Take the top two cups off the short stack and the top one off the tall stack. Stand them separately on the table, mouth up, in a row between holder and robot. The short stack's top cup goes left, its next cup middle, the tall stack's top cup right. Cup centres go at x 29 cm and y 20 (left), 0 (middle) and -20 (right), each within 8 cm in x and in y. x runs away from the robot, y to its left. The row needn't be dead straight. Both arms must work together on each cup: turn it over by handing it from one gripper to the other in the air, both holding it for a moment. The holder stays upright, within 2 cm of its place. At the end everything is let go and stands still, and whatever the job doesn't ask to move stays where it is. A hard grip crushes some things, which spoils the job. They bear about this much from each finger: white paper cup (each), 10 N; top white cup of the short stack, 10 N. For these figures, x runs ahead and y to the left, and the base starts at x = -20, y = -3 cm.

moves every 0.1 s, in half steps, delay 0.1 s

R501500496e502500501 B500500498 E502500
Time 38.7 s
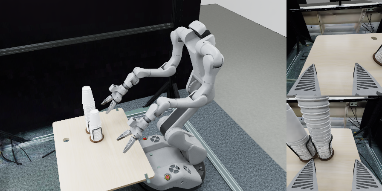C535 R421828673431566471462501592119e559766720 L460825567430565469463504593119e600766612 E500542

R506502490494498498500e503502503
R515502478488498497500e507504509
R522500472484498498500e513506516
R530502467480496496500e518506520
R537498461476496495500e519506523
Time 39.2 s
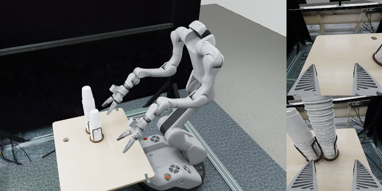C535 R424827667433564463460511591119e561767722 L460825567430565469463504593119e600766612 E500542

R540494458473496493500e522508526
R545488458471498493500e525508529
R549480459467498491500e528508533
R550472462462498492500e531506536
R549464468461500491500e533506537
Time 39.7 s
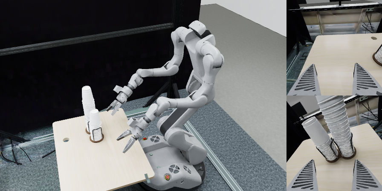C535 R435822654438555444459539583119e566768728 L460825567430565469463504593119e600766612 E500542

R549460474459502488500e534504539
R546452482460504486500e534502539
R542448491460506486500e536500540
R537446500458508486500e535500542
R532446511459510484500e535498542
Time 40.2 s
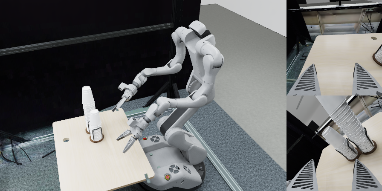C535 R447808646442536427467572561119e574769737 L460825567430565469463504593119e600766612 E500542

R527446519462510483500e534496539
R521450528462510481500e532494539
R517454533464512481500e532492539
R513460537466512482500e533492537
R510466539469512481500e530490533
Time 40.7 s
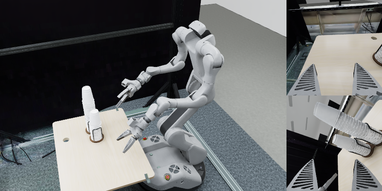C535 R452793651439517423485593533119e582768747 L460825567430565469463504593119e600766612 E500542

R505472541473512481500e526490532
R503480540477512482500e523490529
R502486539478510485500e522490526
R501490535482508486500e517492522
R502494529487508489500e515492517
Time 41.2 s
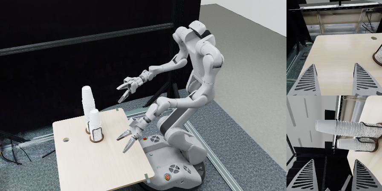C535 R453785660434509425502600509119e587766753 L460825567430565469463504593119e600766612 E500542

R502498522490506492500e512494513
R501502513494502493500e507496509
R502504505e503498503
R501504503
R504502501
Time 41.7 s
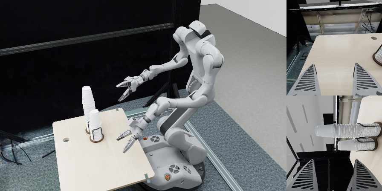C535 R452784663432508427508600503119e589765756 L460825567430565469463504593119e600766612 E500542

hold
hold
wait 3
L489490506499502502500e497498497
L457458526496508509500e491494486
L419416552493514519500e482488469
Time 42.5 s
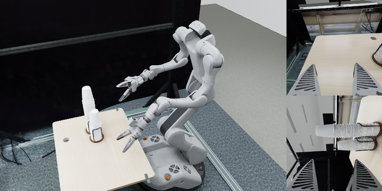C535 R453784664432508427508600503119e589765756 L458824569429564470465504593119e599765611 E500542

L397384575490520524500e477480456
L394372600491524529500e471474448
L406376618493526527500e471470443
L430396627496526522500e470464441
L457424625498522516500e472462441
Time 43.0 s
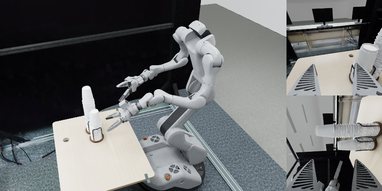C535 R453784664432508427508600503119e589765756 L434798598413546485484503599119e593760601 E500542

L482454611500518511500e476462445
L501482589502516505500e483464450
L511500565502512501500e487468458
L514510540501506498500e490474470
L510506519e495484481
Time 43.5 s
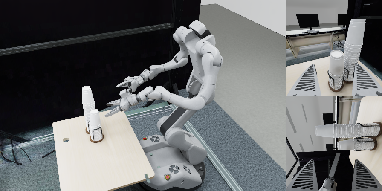C535 R453784664432508427508600503119e589765756 L433793625409542500500500600119e588752589 E500542

L503498503e497492490
L499494497
L498496499
hold
hold
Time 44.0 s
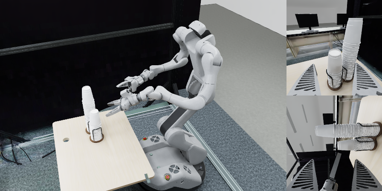C535 R453784664432508427508600503119e589765756 L434793626409542500500500600119e587750587 E500542

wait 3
L492504499500500500495
L485508500500500500495
L463516500500500500495
L446520500500500500495
L435522500500500500495
L431524501499500502495
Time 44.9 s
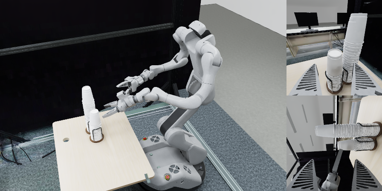C535 R453784664432508427508600503119e589765756 L426798626410543500500499600110e581749590 E500542

L431522501499500502495
L435520500500500500495
L452512500500502500495
L469506503499502502495
L485502500497500501495
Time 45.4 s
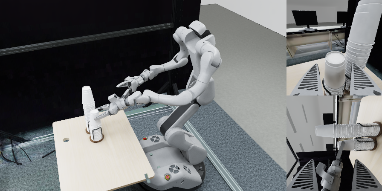C535 R453784664432508427508600503119e589765756 L412804626410543501500499600100e569745596 E500542

L495500502498500499495
L499500502498500499495
L500504500498500499495
L500502500500500500495
L501502498500500500495
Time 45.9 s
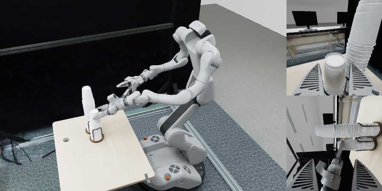C535 R453784664432508427508600503119e589765756 L411804626410543500500499600091e567745597 E500542

L500502500500500500495
L502502501500500500495
L502502501500500500495
L502502501500500500495
L500500500500500500495
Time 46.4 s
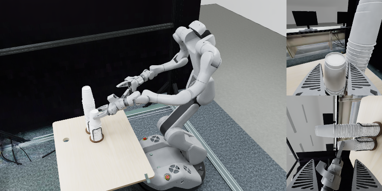C535 R453784664432508427508600503119e589765756 L411804626410543500500499600081e567745597 E500542

L500500500500500500495
L500500500500500500495
L500500500500500500495
L500500500500500500495
L500500500500500500495
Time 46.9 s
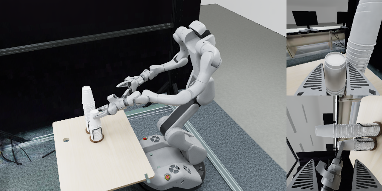C535 R453784664432508427508600503119e589765756 L411804626410543500500499600071e567745597 E500542

L500500500500500500495
L500500500500500500495
L500500500500500500495
L500500500500500500495
L500500500500500500495
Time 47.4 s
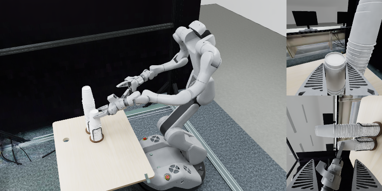C535 R453784664432508427508600503119e589765756 L411804626410543500500499600064e567745597 E500542

L500484500500500500495
R500502500501502503500 L500470500500500500509
L501438498
L501412498
L498392499
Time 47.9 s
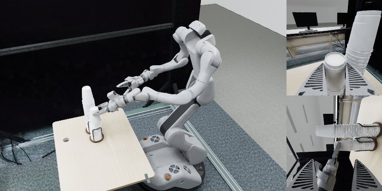C535 R453784664432507427508600503119e590765755 L411795626410543500500499600064e568744595 E500542

L500390500
L513410501
L523432503
L553470502503500499500
L579496501506500500500
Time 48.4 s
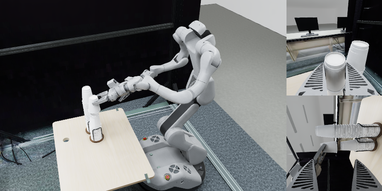C535 R453784664431507428507600503119e590765755 L414772626409542500499499600064e569742591 E500542

L574514499523496501500
L555516496538492502500
L543514495543490504500
L542514497545492505500
L539516498545492505500
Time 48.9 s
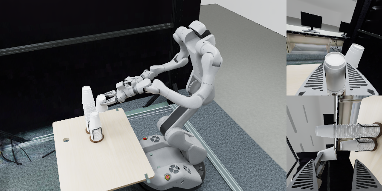C535 R453784664431507428507600503119e590765755 L428771624407537505494473596064e586751590 E500542

R500500500 L539520498545490505500
R504498491 L539522500546490503500
R507496483 L539522500548492504500
R508492473 L538520498547490506500
R511492466 L538522496545490505500
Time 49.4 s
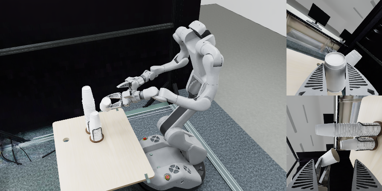C535 R454784661431508428507600503119e591765754 L436774621405529510489437577064e602759595 E500542

R513488462 L539520498547490506500
R512486459 L538520498547490506500
R510484459 L538522498547490506500
R509482461 L537522493548490504500
R509482461 L535522492546490503500
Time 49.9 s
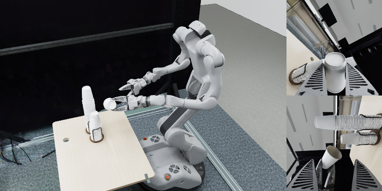C535 R459783651432508428508600504119e594765749 L445777619402518511489411544064e615765605 E500542

R509484461 L533522494545490505500
R508484462 L525522497547490506500
R508484464 L515520500547490506500
R504484474 L508514501537492504500
R500486483 L504510501527494502500
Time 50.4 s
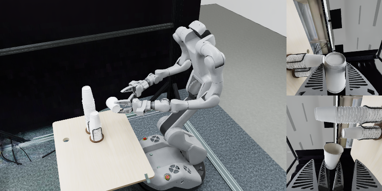C535 R462781642432508428508600504119e596766744 L451780617401509508492401506064e622767615 E500542

R497490492 L500506500514496501500
R495494496 L500504500506498500500
R494494498
R496494499
R496496500
R496496500
R496496499
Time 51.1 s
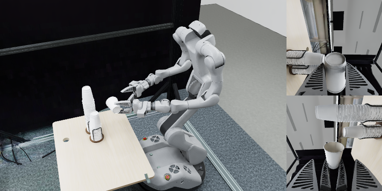C535 R462780640431508428507600503119e596766743 L451781617400507507492400497064e622768618 E500542

hold
hold
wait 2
R493500495497498497495
R487502490494496493495
R472500474495496496495
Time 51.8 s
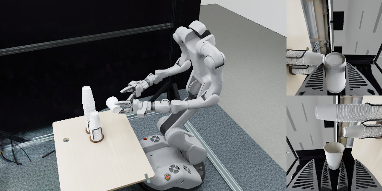C535 R461780639432508427509600502115e594766742 L451781617400507507492400497064e622768618 E500542

R459500462498498499495
R455496452500500500495
R455498452500500500495
R465496464497500501495
R477496478499500502495
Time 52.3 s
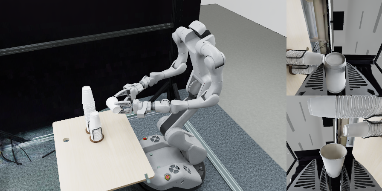C535 R452781630433508426511599501105e584768735 L451781617400507507492400497064e622768618 E500542

R489496489499500502495
R497496497500500500495
R501498498500500500495
R501496498500500500495
R501498498500500500495
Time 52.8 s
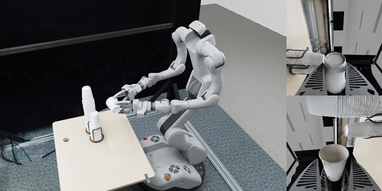C535 R449781628433508426510599501094e581769733 L451781617400507507492400497064e622768618 E500542

R501496498499500502495
R501498498499500502495
R500500500500500500495
R500500500500500500495
R500500500500500500495
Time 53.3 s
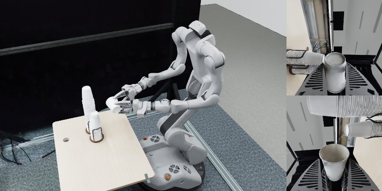C535 R450781628433508426510599501084e581769733 L451781617400507507492400497064e622768618 E500542

R500498500500500500495
R500500500500500500495
R500500500500500500495
R500500500500500500495
R500500500500500500495
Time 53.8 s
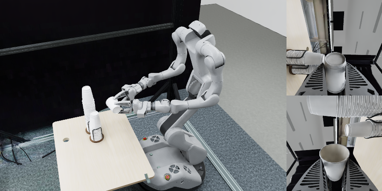C535 R449781628433508426510599501074e581769733 L451781617400507507492400497064e622768618 E500542

R500500500500500500495
R500500500500500500495
R500500500500500500495 L502500501500500500534
R500500500500500500509 L504500500500500500534
L531496497500500500518
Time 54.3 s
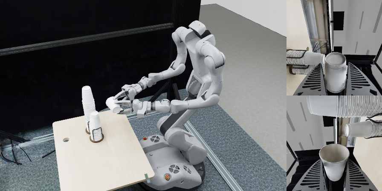C535 R449781628433508426510600501073e581769733 L451781617401508507492400497087e624768618 E500542

L557492497
R500518500502500501500 L570490498496502499500
R500536500503498503500 L571484500494504500500
R500572500516492515500 L546472503477508497500
R501602498527488524500 L521466506463512496500
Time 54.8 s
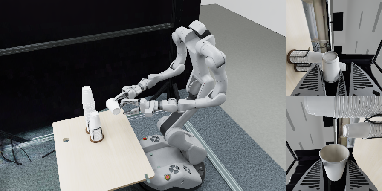C535 R449786628433507426507600504073e580769734 L464778616401508507492400500096e635765618 E500542

R500618500534486529500 L506456502454514497500
R497620501535484531500 L501454503452514496500
R491618505535484531500 L495450502451514498500
R490618504533486530500 L491448505449514497500
R495608491533486530500 L473450515449514497500
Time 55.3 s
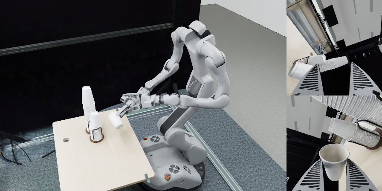C535 R451815627441513420478593531073e568769736 L466769617402517513489408538096e634762606 E500542

R497598480535486531500 L455450527449516499500
R506558453532488532500 L437460533449516499500
R516526433532488532500 L428470534449514497500
R522506423533486530500 L424480530451514498500
R521498425531486530500 L422482529451514500500
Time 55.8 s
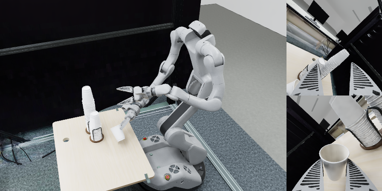C535 R455834616448523418449569552073e559768727 L453763626405528517494433574096e616758593 E500542

R523490421531486531500 L422486527449512499500
R525490420532486532500 L422484527451512500500
R524490419532486532500 L421482527451512500500
R525492420531486531500 L420482528451512498500
R525494422531486530500 L420480528451512498500
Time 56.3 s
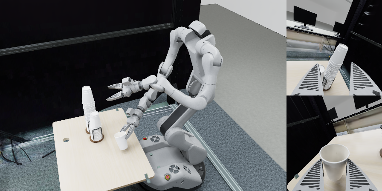C535 R463834595450533420427533559073e557766721 L435764637409538515503470595096e588750588 E500542

R525496422533486530500 L420478528452512500500
R517502440528488526500 L420478528465508501500
R511508457522490520500 L419478530478506500500
R504524480513494511500 L430482530491504501500
R498534493 L440482526
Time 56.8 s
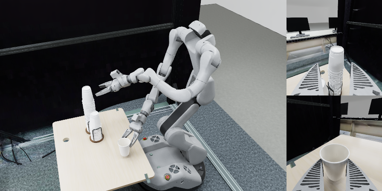C535 R469836581451541423416502555073e554762711 L417764646411544510511498599096e564738591 E500542

R498530499 L464486516
R501518496 L482486508
R501506496 L491490501
L496492499
L497494497
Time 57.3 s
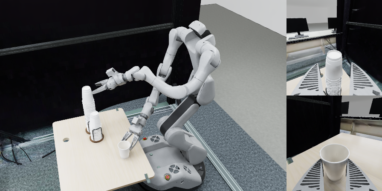C535 R468841580450541424416500555073e553759704 L411763649411543511511498599096e558735595 E500542

L497494497
L497494497
L498494499
hold
hold
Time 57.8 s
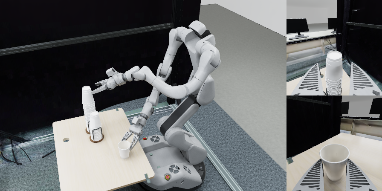C535 R468841580450541424416500554073e553760704 L411762649410543511511499599096e558734595 E500542

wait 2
R501500503500500500535 L489504500500500500495
R503500503500500500535 L480510501498500499495
R516496526501500498519 L458522503500500500495
R529492546 L440530504500500500495
R545492572 L445526502500498500495
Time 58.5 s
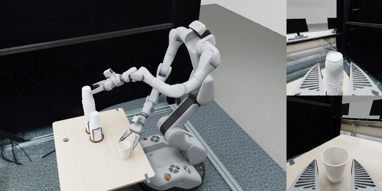C535 R470838581451540423416500554106e554762710 L405765649410543511512500599090e555732597 E500542

R553488583 L458514503500498500495
R541492570 L479506505502500501495
R529502552 L493500502502500501495
R515504527 L498502499500500500495
R507508514 L499504497500500500495
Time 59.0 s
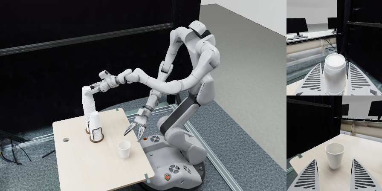C535 R478833594451541423416500554106e559768731 L398768650410543510511499599080e550728601 E500542

R502506507 L500502500500500500495
R500506506 L501504498500500500495
R500506506 L501504498500500500495
R500506504 L501504498500500500495
R501504503 L501504498501500498495
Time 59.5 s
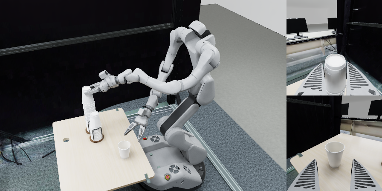C535 R479834595451541423416500554106e560768732 L398768650410542510511499599070e550728601 E500542

L500504500501500498495
L502502501500500500495
L501498503500500500495
L501498503500500500495
L500500500500500500495
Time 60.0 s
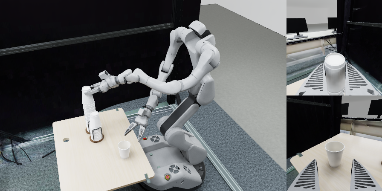C535 R479834596451542423416501554106e560768732 L398768650410543510511499599063e550728601 E500542

L500500500500500500495
L500500500500500500509
R496498511 L500484500
R490498524 L500470500
R484500552495502496500 L499430502
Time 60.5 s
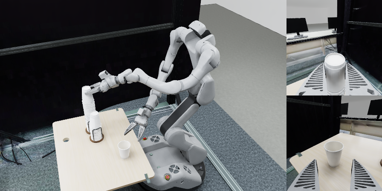C535 R478834597451541424416501555106e560768734 L398767649410543510511500599063e550727601 E500542

R477500575490504492500 L499404502
R473496588483508484500 L498386506
R474492593477512478500 L498384506
R476480594475512477500 L511406504
R478468593473510476500 L525428503
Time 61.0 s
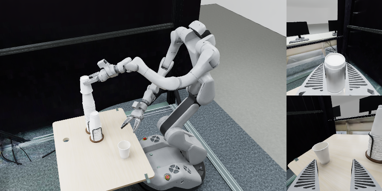C535 R470832617450537422422520559106e562768747 L398744649410543510511499599063e548722599 E500542

R476460592473510476500 L555466498504500500500
R476460592475510477500 L576488492508498501500
R479458591475510477500 L574512488523494501500
R480460589475510477500 L558514484536490501500
R489460567475510477500 L550518481542488502500
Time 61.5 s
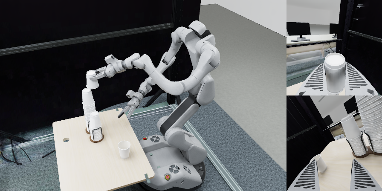C535 R461820641448527419437551558106e566765762 L412735646409540512507488599063e555731597 E500542

R497462546475510477500 L548520482546488503500
R505460519475510475500 L548538482546488503500
R509460504475510475500 L550552483547488501500
R510456496473510476500 L550564481547488501500
R510456496473510476500 L550570481546488503500
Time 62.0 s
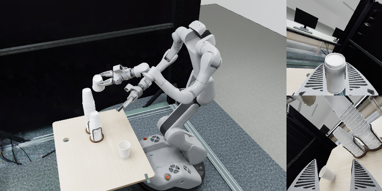C535 R458808650444519420457576549106e571763767 L423741640406531515498450587063e574751600 E500542

R509456495473512476500 L550574481548488504500
R509456495473512476500 L552576478549486502500
R509454493474510474500 L551574479547486501500
R507454494474510474500 L550570481546488503500
R507452494473510476500 L550570477548488504500
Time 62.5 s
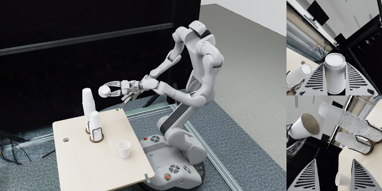C535 R458797650438513422480593531106e578763765 L435756634403521515492420559063e598764610 E500542

R509454495473512476500 L551574475549486502500
R509452495471512476500 L548576476547486501500
R503450497471512476500 L545572479547486501500
R501452498479510483500 L533570483547486501500
R503454499485508488500 L523568490546486503500
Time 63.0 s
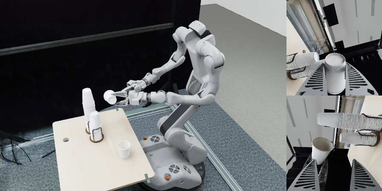C535 R459785649433509426504600509106e586764761 L445772628401512511491403521063e616769621 E500542

R502466501491504494500 L511550494538488502500
R500476500 L505534498528492500500
R500488500 L501514496514496501500
R501492498 L501508496
R500496500 L501502496
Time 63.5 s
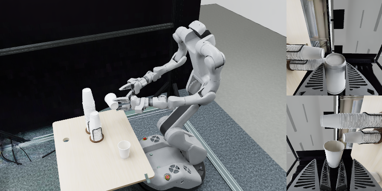C535 R459780649431508428508600504106e588764760 L447781627401508507492400497063e619769629 E500542

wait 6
R491500494497502497495
R485500490496504494495
R467498474497502497495
R452498464498502499495
R448496458497500501495
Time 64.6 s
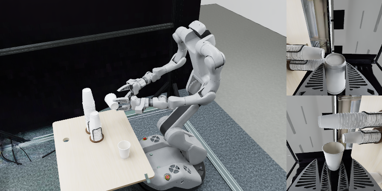C535 R455780647430509429511599502099e586766756 L448781626401508506492400497063e619769629 E500542

R449494454499500502495
R463494464499500502495
R474492474499500502495
R486494486499500502495
R494494493501500503495
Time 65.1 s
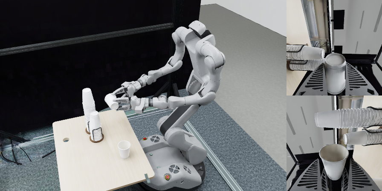C535 R446781639430508429511599500089e578768748 L448781626401508506492400497063e619769629 E500542

R497496497502500501495
R500496496500498500495
R500494496499498502495
R498494495499500502495
R499498497500500500495
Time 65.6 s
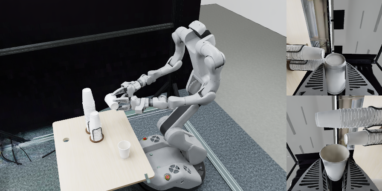C535 R446780639430508429511599500078e577768748 L448781626401508506492400497063e619769629 E500542

R501500498500500500495
R500498500500500500495
R500498500500500500495
R500498500500500500495
R500498500500500500495 L502500501500500500535
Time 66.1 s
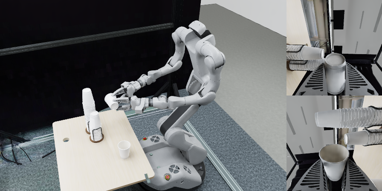C535 R446780639430508429511599501073e577768747 L448781626400508506492400496063e619769629 E500542

R500498500500500500509 L504500501500500500535
L532496500500500500519
L559492498
R498510506503498503500 L572496498496502499500
R497518512505498504500 L571498500493502497500
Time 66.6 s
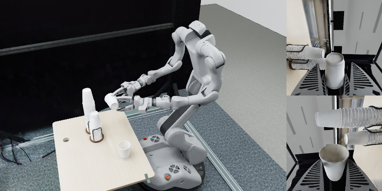C535 R446780639430508429510599501073e577768748 L455780625400508506492400497097e625768629 E500542

R494538526521496513500 L544500502478506496500
R491552533533494520500 L519502506464510494500
R489560539538492524500 L505500504453512494500
R491562539540490524500 L500494504451512493500
R493564540542490523500 L497494503451512493500
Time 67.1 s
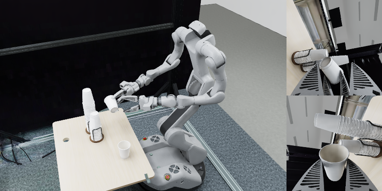C535 R444791646432514428495597524073e573767755 L463781625401515508487404523097e633767623 E500542

R491562539542490525500 L492496503451514493500e486492438
R491562539542490525500 L476506501451514493500e467494437
R490562541542492525500 L461512500448512495500
R487560542542492525500 L449520499450512495500
R487560542540492524500 L443522497451512493500
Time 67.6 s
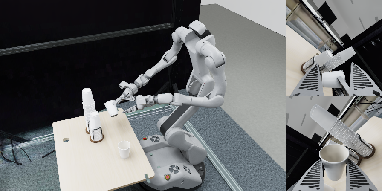C535 R442807655433526430471577556073e567764763 L458784626404525510486423562097e626765610 E500542

R485560543540492524500 L440524493451512493500
R486560542542492525500 L439522495451512493500
R485558543542492525500 L438524493449512493500
R485556543540492524500 L437520490450512495500
R485556543540492524500 L438520488450510495500
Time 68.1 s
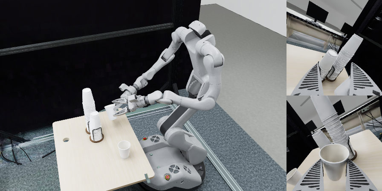C535 R439822665432536436452543576073e563762767 L444792627407536508491457590097e607762600 E500542

R486556542542492525500 L437522490451510493500
R487548533540492524500 L437518490453510494500
R490540526538492524500 L437516486455510495500
R492538514524496516500 L444514489471506497500
R494540504512498509500 L450510491485502500500
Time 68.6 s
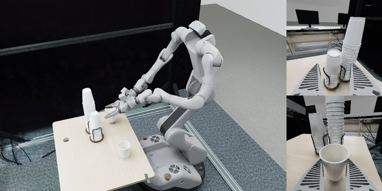C535 R437835673428542444440504580073e560761767 L430800627410543501498495600097e588756596 E500542

R498530499 L468502498493500502500
R499518497 L484494498
R501510498 L492492499
R501504496 L494494498
L496494499
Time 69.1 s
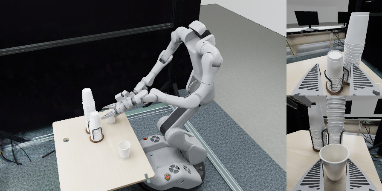C535 R436841674427542446440500580073e560763764 L425802626410543499499499600097e582754597 E500542

L496494499
R503502499 L496494499
R503502499 L498496499
hold
hold
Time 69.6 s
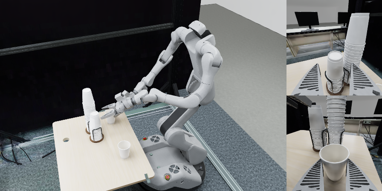C535 R436841674427542445440500580073e560763764 L424801626410543499499500600097e581754597 E500542

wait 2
R502500501500500500535 L488506502500502500495
R504498501500500500535 L480512503500502500495
R524490516500500500518 L459520501500500500495
R541486531 L441528502500500500495
R562484550 L444520501502498501495
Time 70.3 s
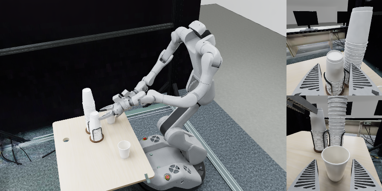C535 R438838675427541445439499580106e561762767 L419805626410543499500500600090e577752599 E500542

R573478559 L455512499502498501495
R564488549 L476504501500500500495
R549498534 L491498501500500500495
R525502519 L499498502500500500495
R509504510 L500502500500500500495
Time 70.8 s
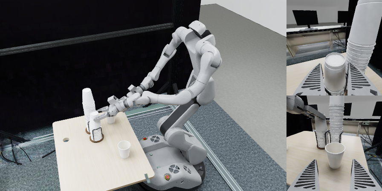C535 R451834684427541445439499580106e569755779 L411808626410543499499500600080e569749602 E500542

R502502505 L500502500500500500495
R502502505 L502502501500500500495
R502502505 L499500502500500500495
R502502505 L499500502500500500495
L500500500500500500495
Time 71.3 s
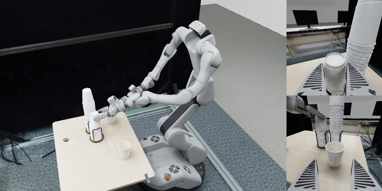C535 R451834684427541445440499580106e570755780 L411808626410543499499500600070e569749603 E500542

L501500498500500500495
L501500498500500500495
L501500498500500500495
L500500500500500500495
L500500500500500500495
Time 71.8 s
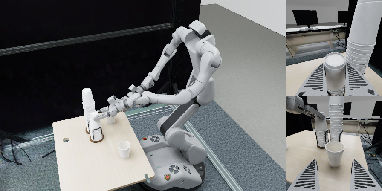C535 R452834685427541445440500580106e570755780 L411808626410543499499500600063e569749603 E500542

L500500500500500500495
R500492500 L500484500500500500509
R500482500 L500470500
R502464501495500496500 L501438498
R502450501488502491500 L503412499
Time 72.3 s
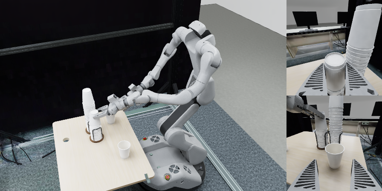C535 R451831685427541445440501580106e570753782 L411803626410543499499500600063e569749602 E500542

R507442498480502486500 L502394501
R510440497475504481500 L501392503
R510440497473504481500 L512412503
R512442496471504482500 L525434503
R512442498471504482500 L555470502504500500500
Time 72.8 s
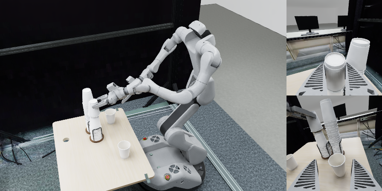C535 R450814685430538440446526580106e570747789 L412779626409542499499500600063e570747598 E500542

R510440497469504479500 L580496504509500499500
R509438493471504480500 L572514503523496501500
R513442488471504480500 L553516502535492503500
R517442474471504480500 L542514502543490504500
R518440464471504480500 L538512507547490506500
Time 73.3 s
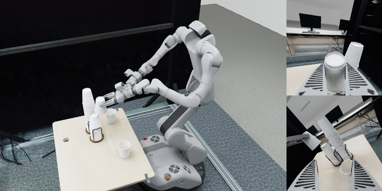C535 R451796683433533434458556571106e571743793 L426775625408539502495481598063e584755597 E500542

R518438455469504481500 L538512508547492506500
R515438452469506481500 L538514508547492506500
R511448451469506481500 L537514504547490506500
R508452447468506483500 L536516506547490506500
R510470448468506483500 L535514505547492506500
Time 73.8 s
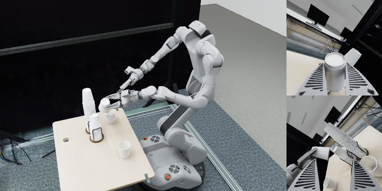C535 R454783673434526429473580554106e574746790 L434777623405531508489444582063e599763605 E500542

R507482449468506483500 L535512503547492506500
R502486451468506483500 L536514501547490506500
R499488454468508483500 L535514503547490506500
R501488453468508483500 L534512501547490506500
R501488453468508483500 L535514499547490506500
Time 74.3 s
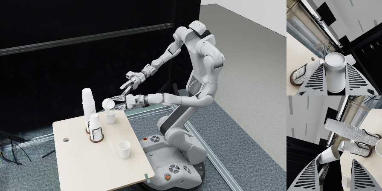C535 R458781660434517427491595531106e578755780 L442778623403520511488415552063e611768616 E500542

R501490453467508480500 L534516501547490506500
R501490453467508480500 L532516500546490503500
R503490454475506488500 L523516501548490504500
R502492456481504493500 L514512501547490506500
R497492469491504496500 L507512503537492504500
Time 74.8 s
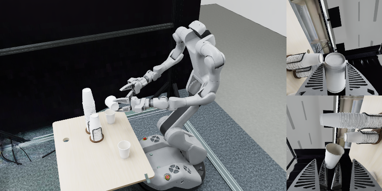C535 R460780648433509427507600506106e583762768 L449780621401511509490401513063e619769627 E500542

R495492479 L503508503527494502500e508500507
R496492488 L502504501516496502500e507500494
R498492495 L503508499
R496494499 L504504501
R496494499 L503502503
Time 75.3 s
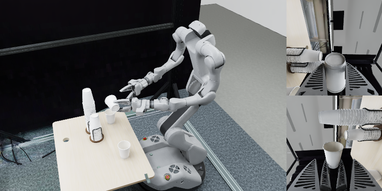C535 R460780645432509427509600503106e584763764 L449781621400508506492400497063e620769629 E500542

R496496499
R497496497
R498496499
hold
hold
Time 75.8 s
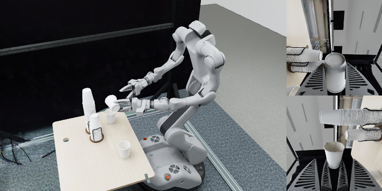C535 R460780645432508428508600503106e583764763 L449781622400508506492400496063e620769629 E500542

R493500495498498499495
R485500488497498497495
R470500473497498497495
R459500462498500499495
R456498454498500499495
R454498454498500499495
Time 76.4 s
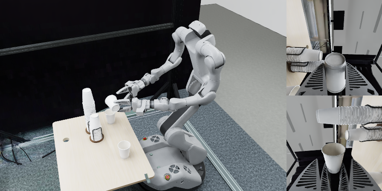C535 R454781640432509427510599502096e578766758 L449781622400508506492400496063e620769629 E500542

R467496463499498502495
R480496475499498502495
R493496486500500500495
R498496493500500500495
R501498496500500500495
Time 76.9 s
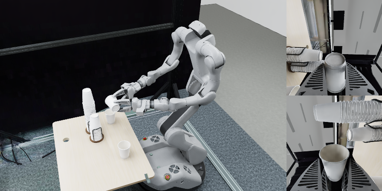C535 R447781633432508427510599502086e572768751 L449781622400508506492400496063e620769629 E500542

R501498498500498500495
R503500499500498500495
R503500499500500500495
R500500500498500499495
R500500500498500499495
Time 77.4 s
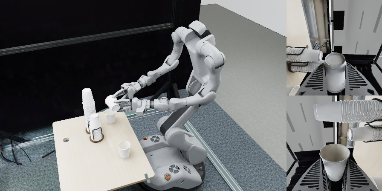C535 R447780633432508427510599502076e571768751 L449781622400508506492400496063e620769629 E500542

R502500501500500500495
R502500501500500500495
R500500500500500500495
R500500500500500500495 L502500501498500499535
R502500501500500500509 L503500499498500499535
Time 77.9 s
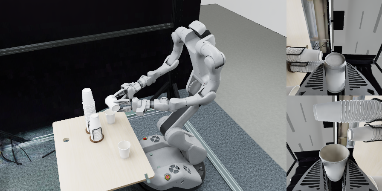C535 R447781633432508427510599502073e571768751 L449781622400507506492400496071e621769630 E500542

L525500497500500500519
L549498496
R502508501 L581496498e578488499
R501512498502500501500 L600494499e599480500
R504532495515496510500 L588500496
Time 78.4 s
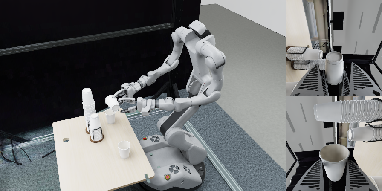C535 R447781633432508427510599502073e571768751 L461779621400507506493400496097e630768630 E500542

R506544491525492519500 L566502501
R503548493532490523500 L535500505
R501550492535490525500 L513498505
R501552492537490526500 L503496503
R498552493536490527500 L501496503
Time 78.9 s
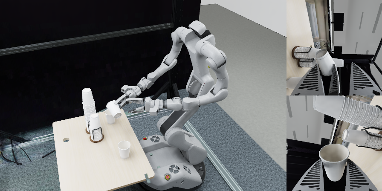C535 R450793631436515425491596527073e567767753 L472780620400508506492400496097e641765631 E500542

R495552496535490527500 L501496503
R494550498535490525500 L501496503
R495550496537490526500
R496550494536490527500
R496550494535490527500
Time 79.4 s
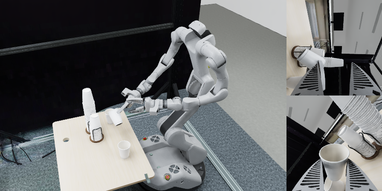C535 R451808629439525425467577554073e561766754 L472780620400508506492400496097e641765631 E500542

R493548495535490527500
R493548495536492527500
R493548495536492527500
R497548492535490527500
R497548492535490525500
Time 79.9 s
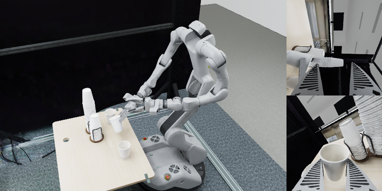C535 R452822628438535429445546570073e557766752 L472779620400508506492400496097e641765631 E500542

R496546494535490525500
R495542491535490527500
R494538493533490526500
R493532495532492523500
R490532498520496514500
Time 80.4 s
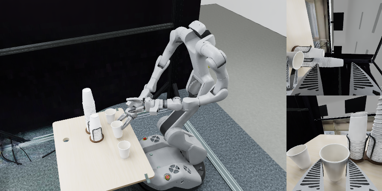C535 R453835626436542436432509573073e553766747 L472779620400508506492400496097e641765631 E500542

R493532497508498507500
R494522498
R495512496
R495502496
hold
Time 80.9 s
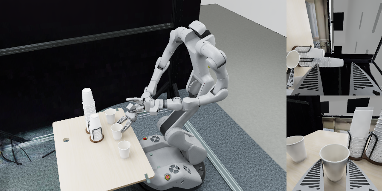C535 R452841626435543437431501572073e552766743 L472779620400508506492400496097e641765631 E500542

hold
hold
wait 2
R502500501502500501535
R504498501502500501535
R517486517500500500519
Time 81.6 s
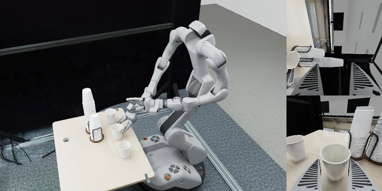C535 R453842626435543437431500572096e553766744 L472779620400508506492400496097e641765631 E500542

R534482535
R553482557
R566478567
R555486556
R538494539
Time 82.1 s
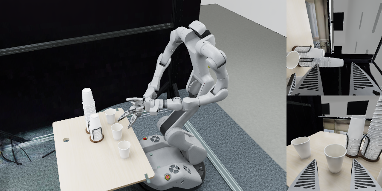C535 R462835635435542437430500572106e557765757 L472779620400508506492400496097e641765631 E500542

R517498522
R506504511
R502504507
R502502505
R502502505
R500502504
hold
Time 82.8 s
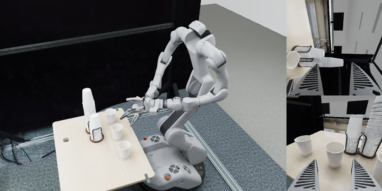C535 R466834639435543437431500572106e559763762 L472779620400508506492400496097e641765631 E500542

hold
hold
hold
hold
hold
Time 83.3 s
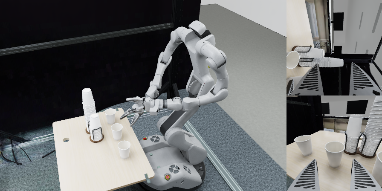C535 R466834639435543437431500572106e559763762 L472779620400508506492400496097e641765631 E500542

hold
hold
hold
hold
hold
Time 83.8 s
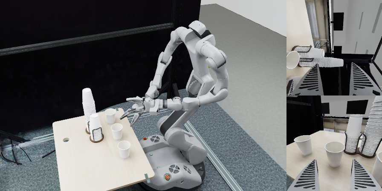C535 R466834639435543437431500572106e559763762 L472779620400508506492400496097e641765631 E500542

hold
hold
hold
hold
hold
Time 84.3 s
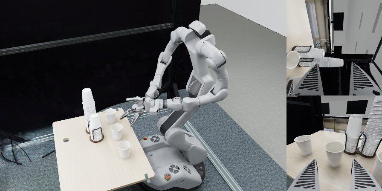C535 R466834639435543437431500572106e559763762 L472779620400508506492400496097e641765631 E500542

done
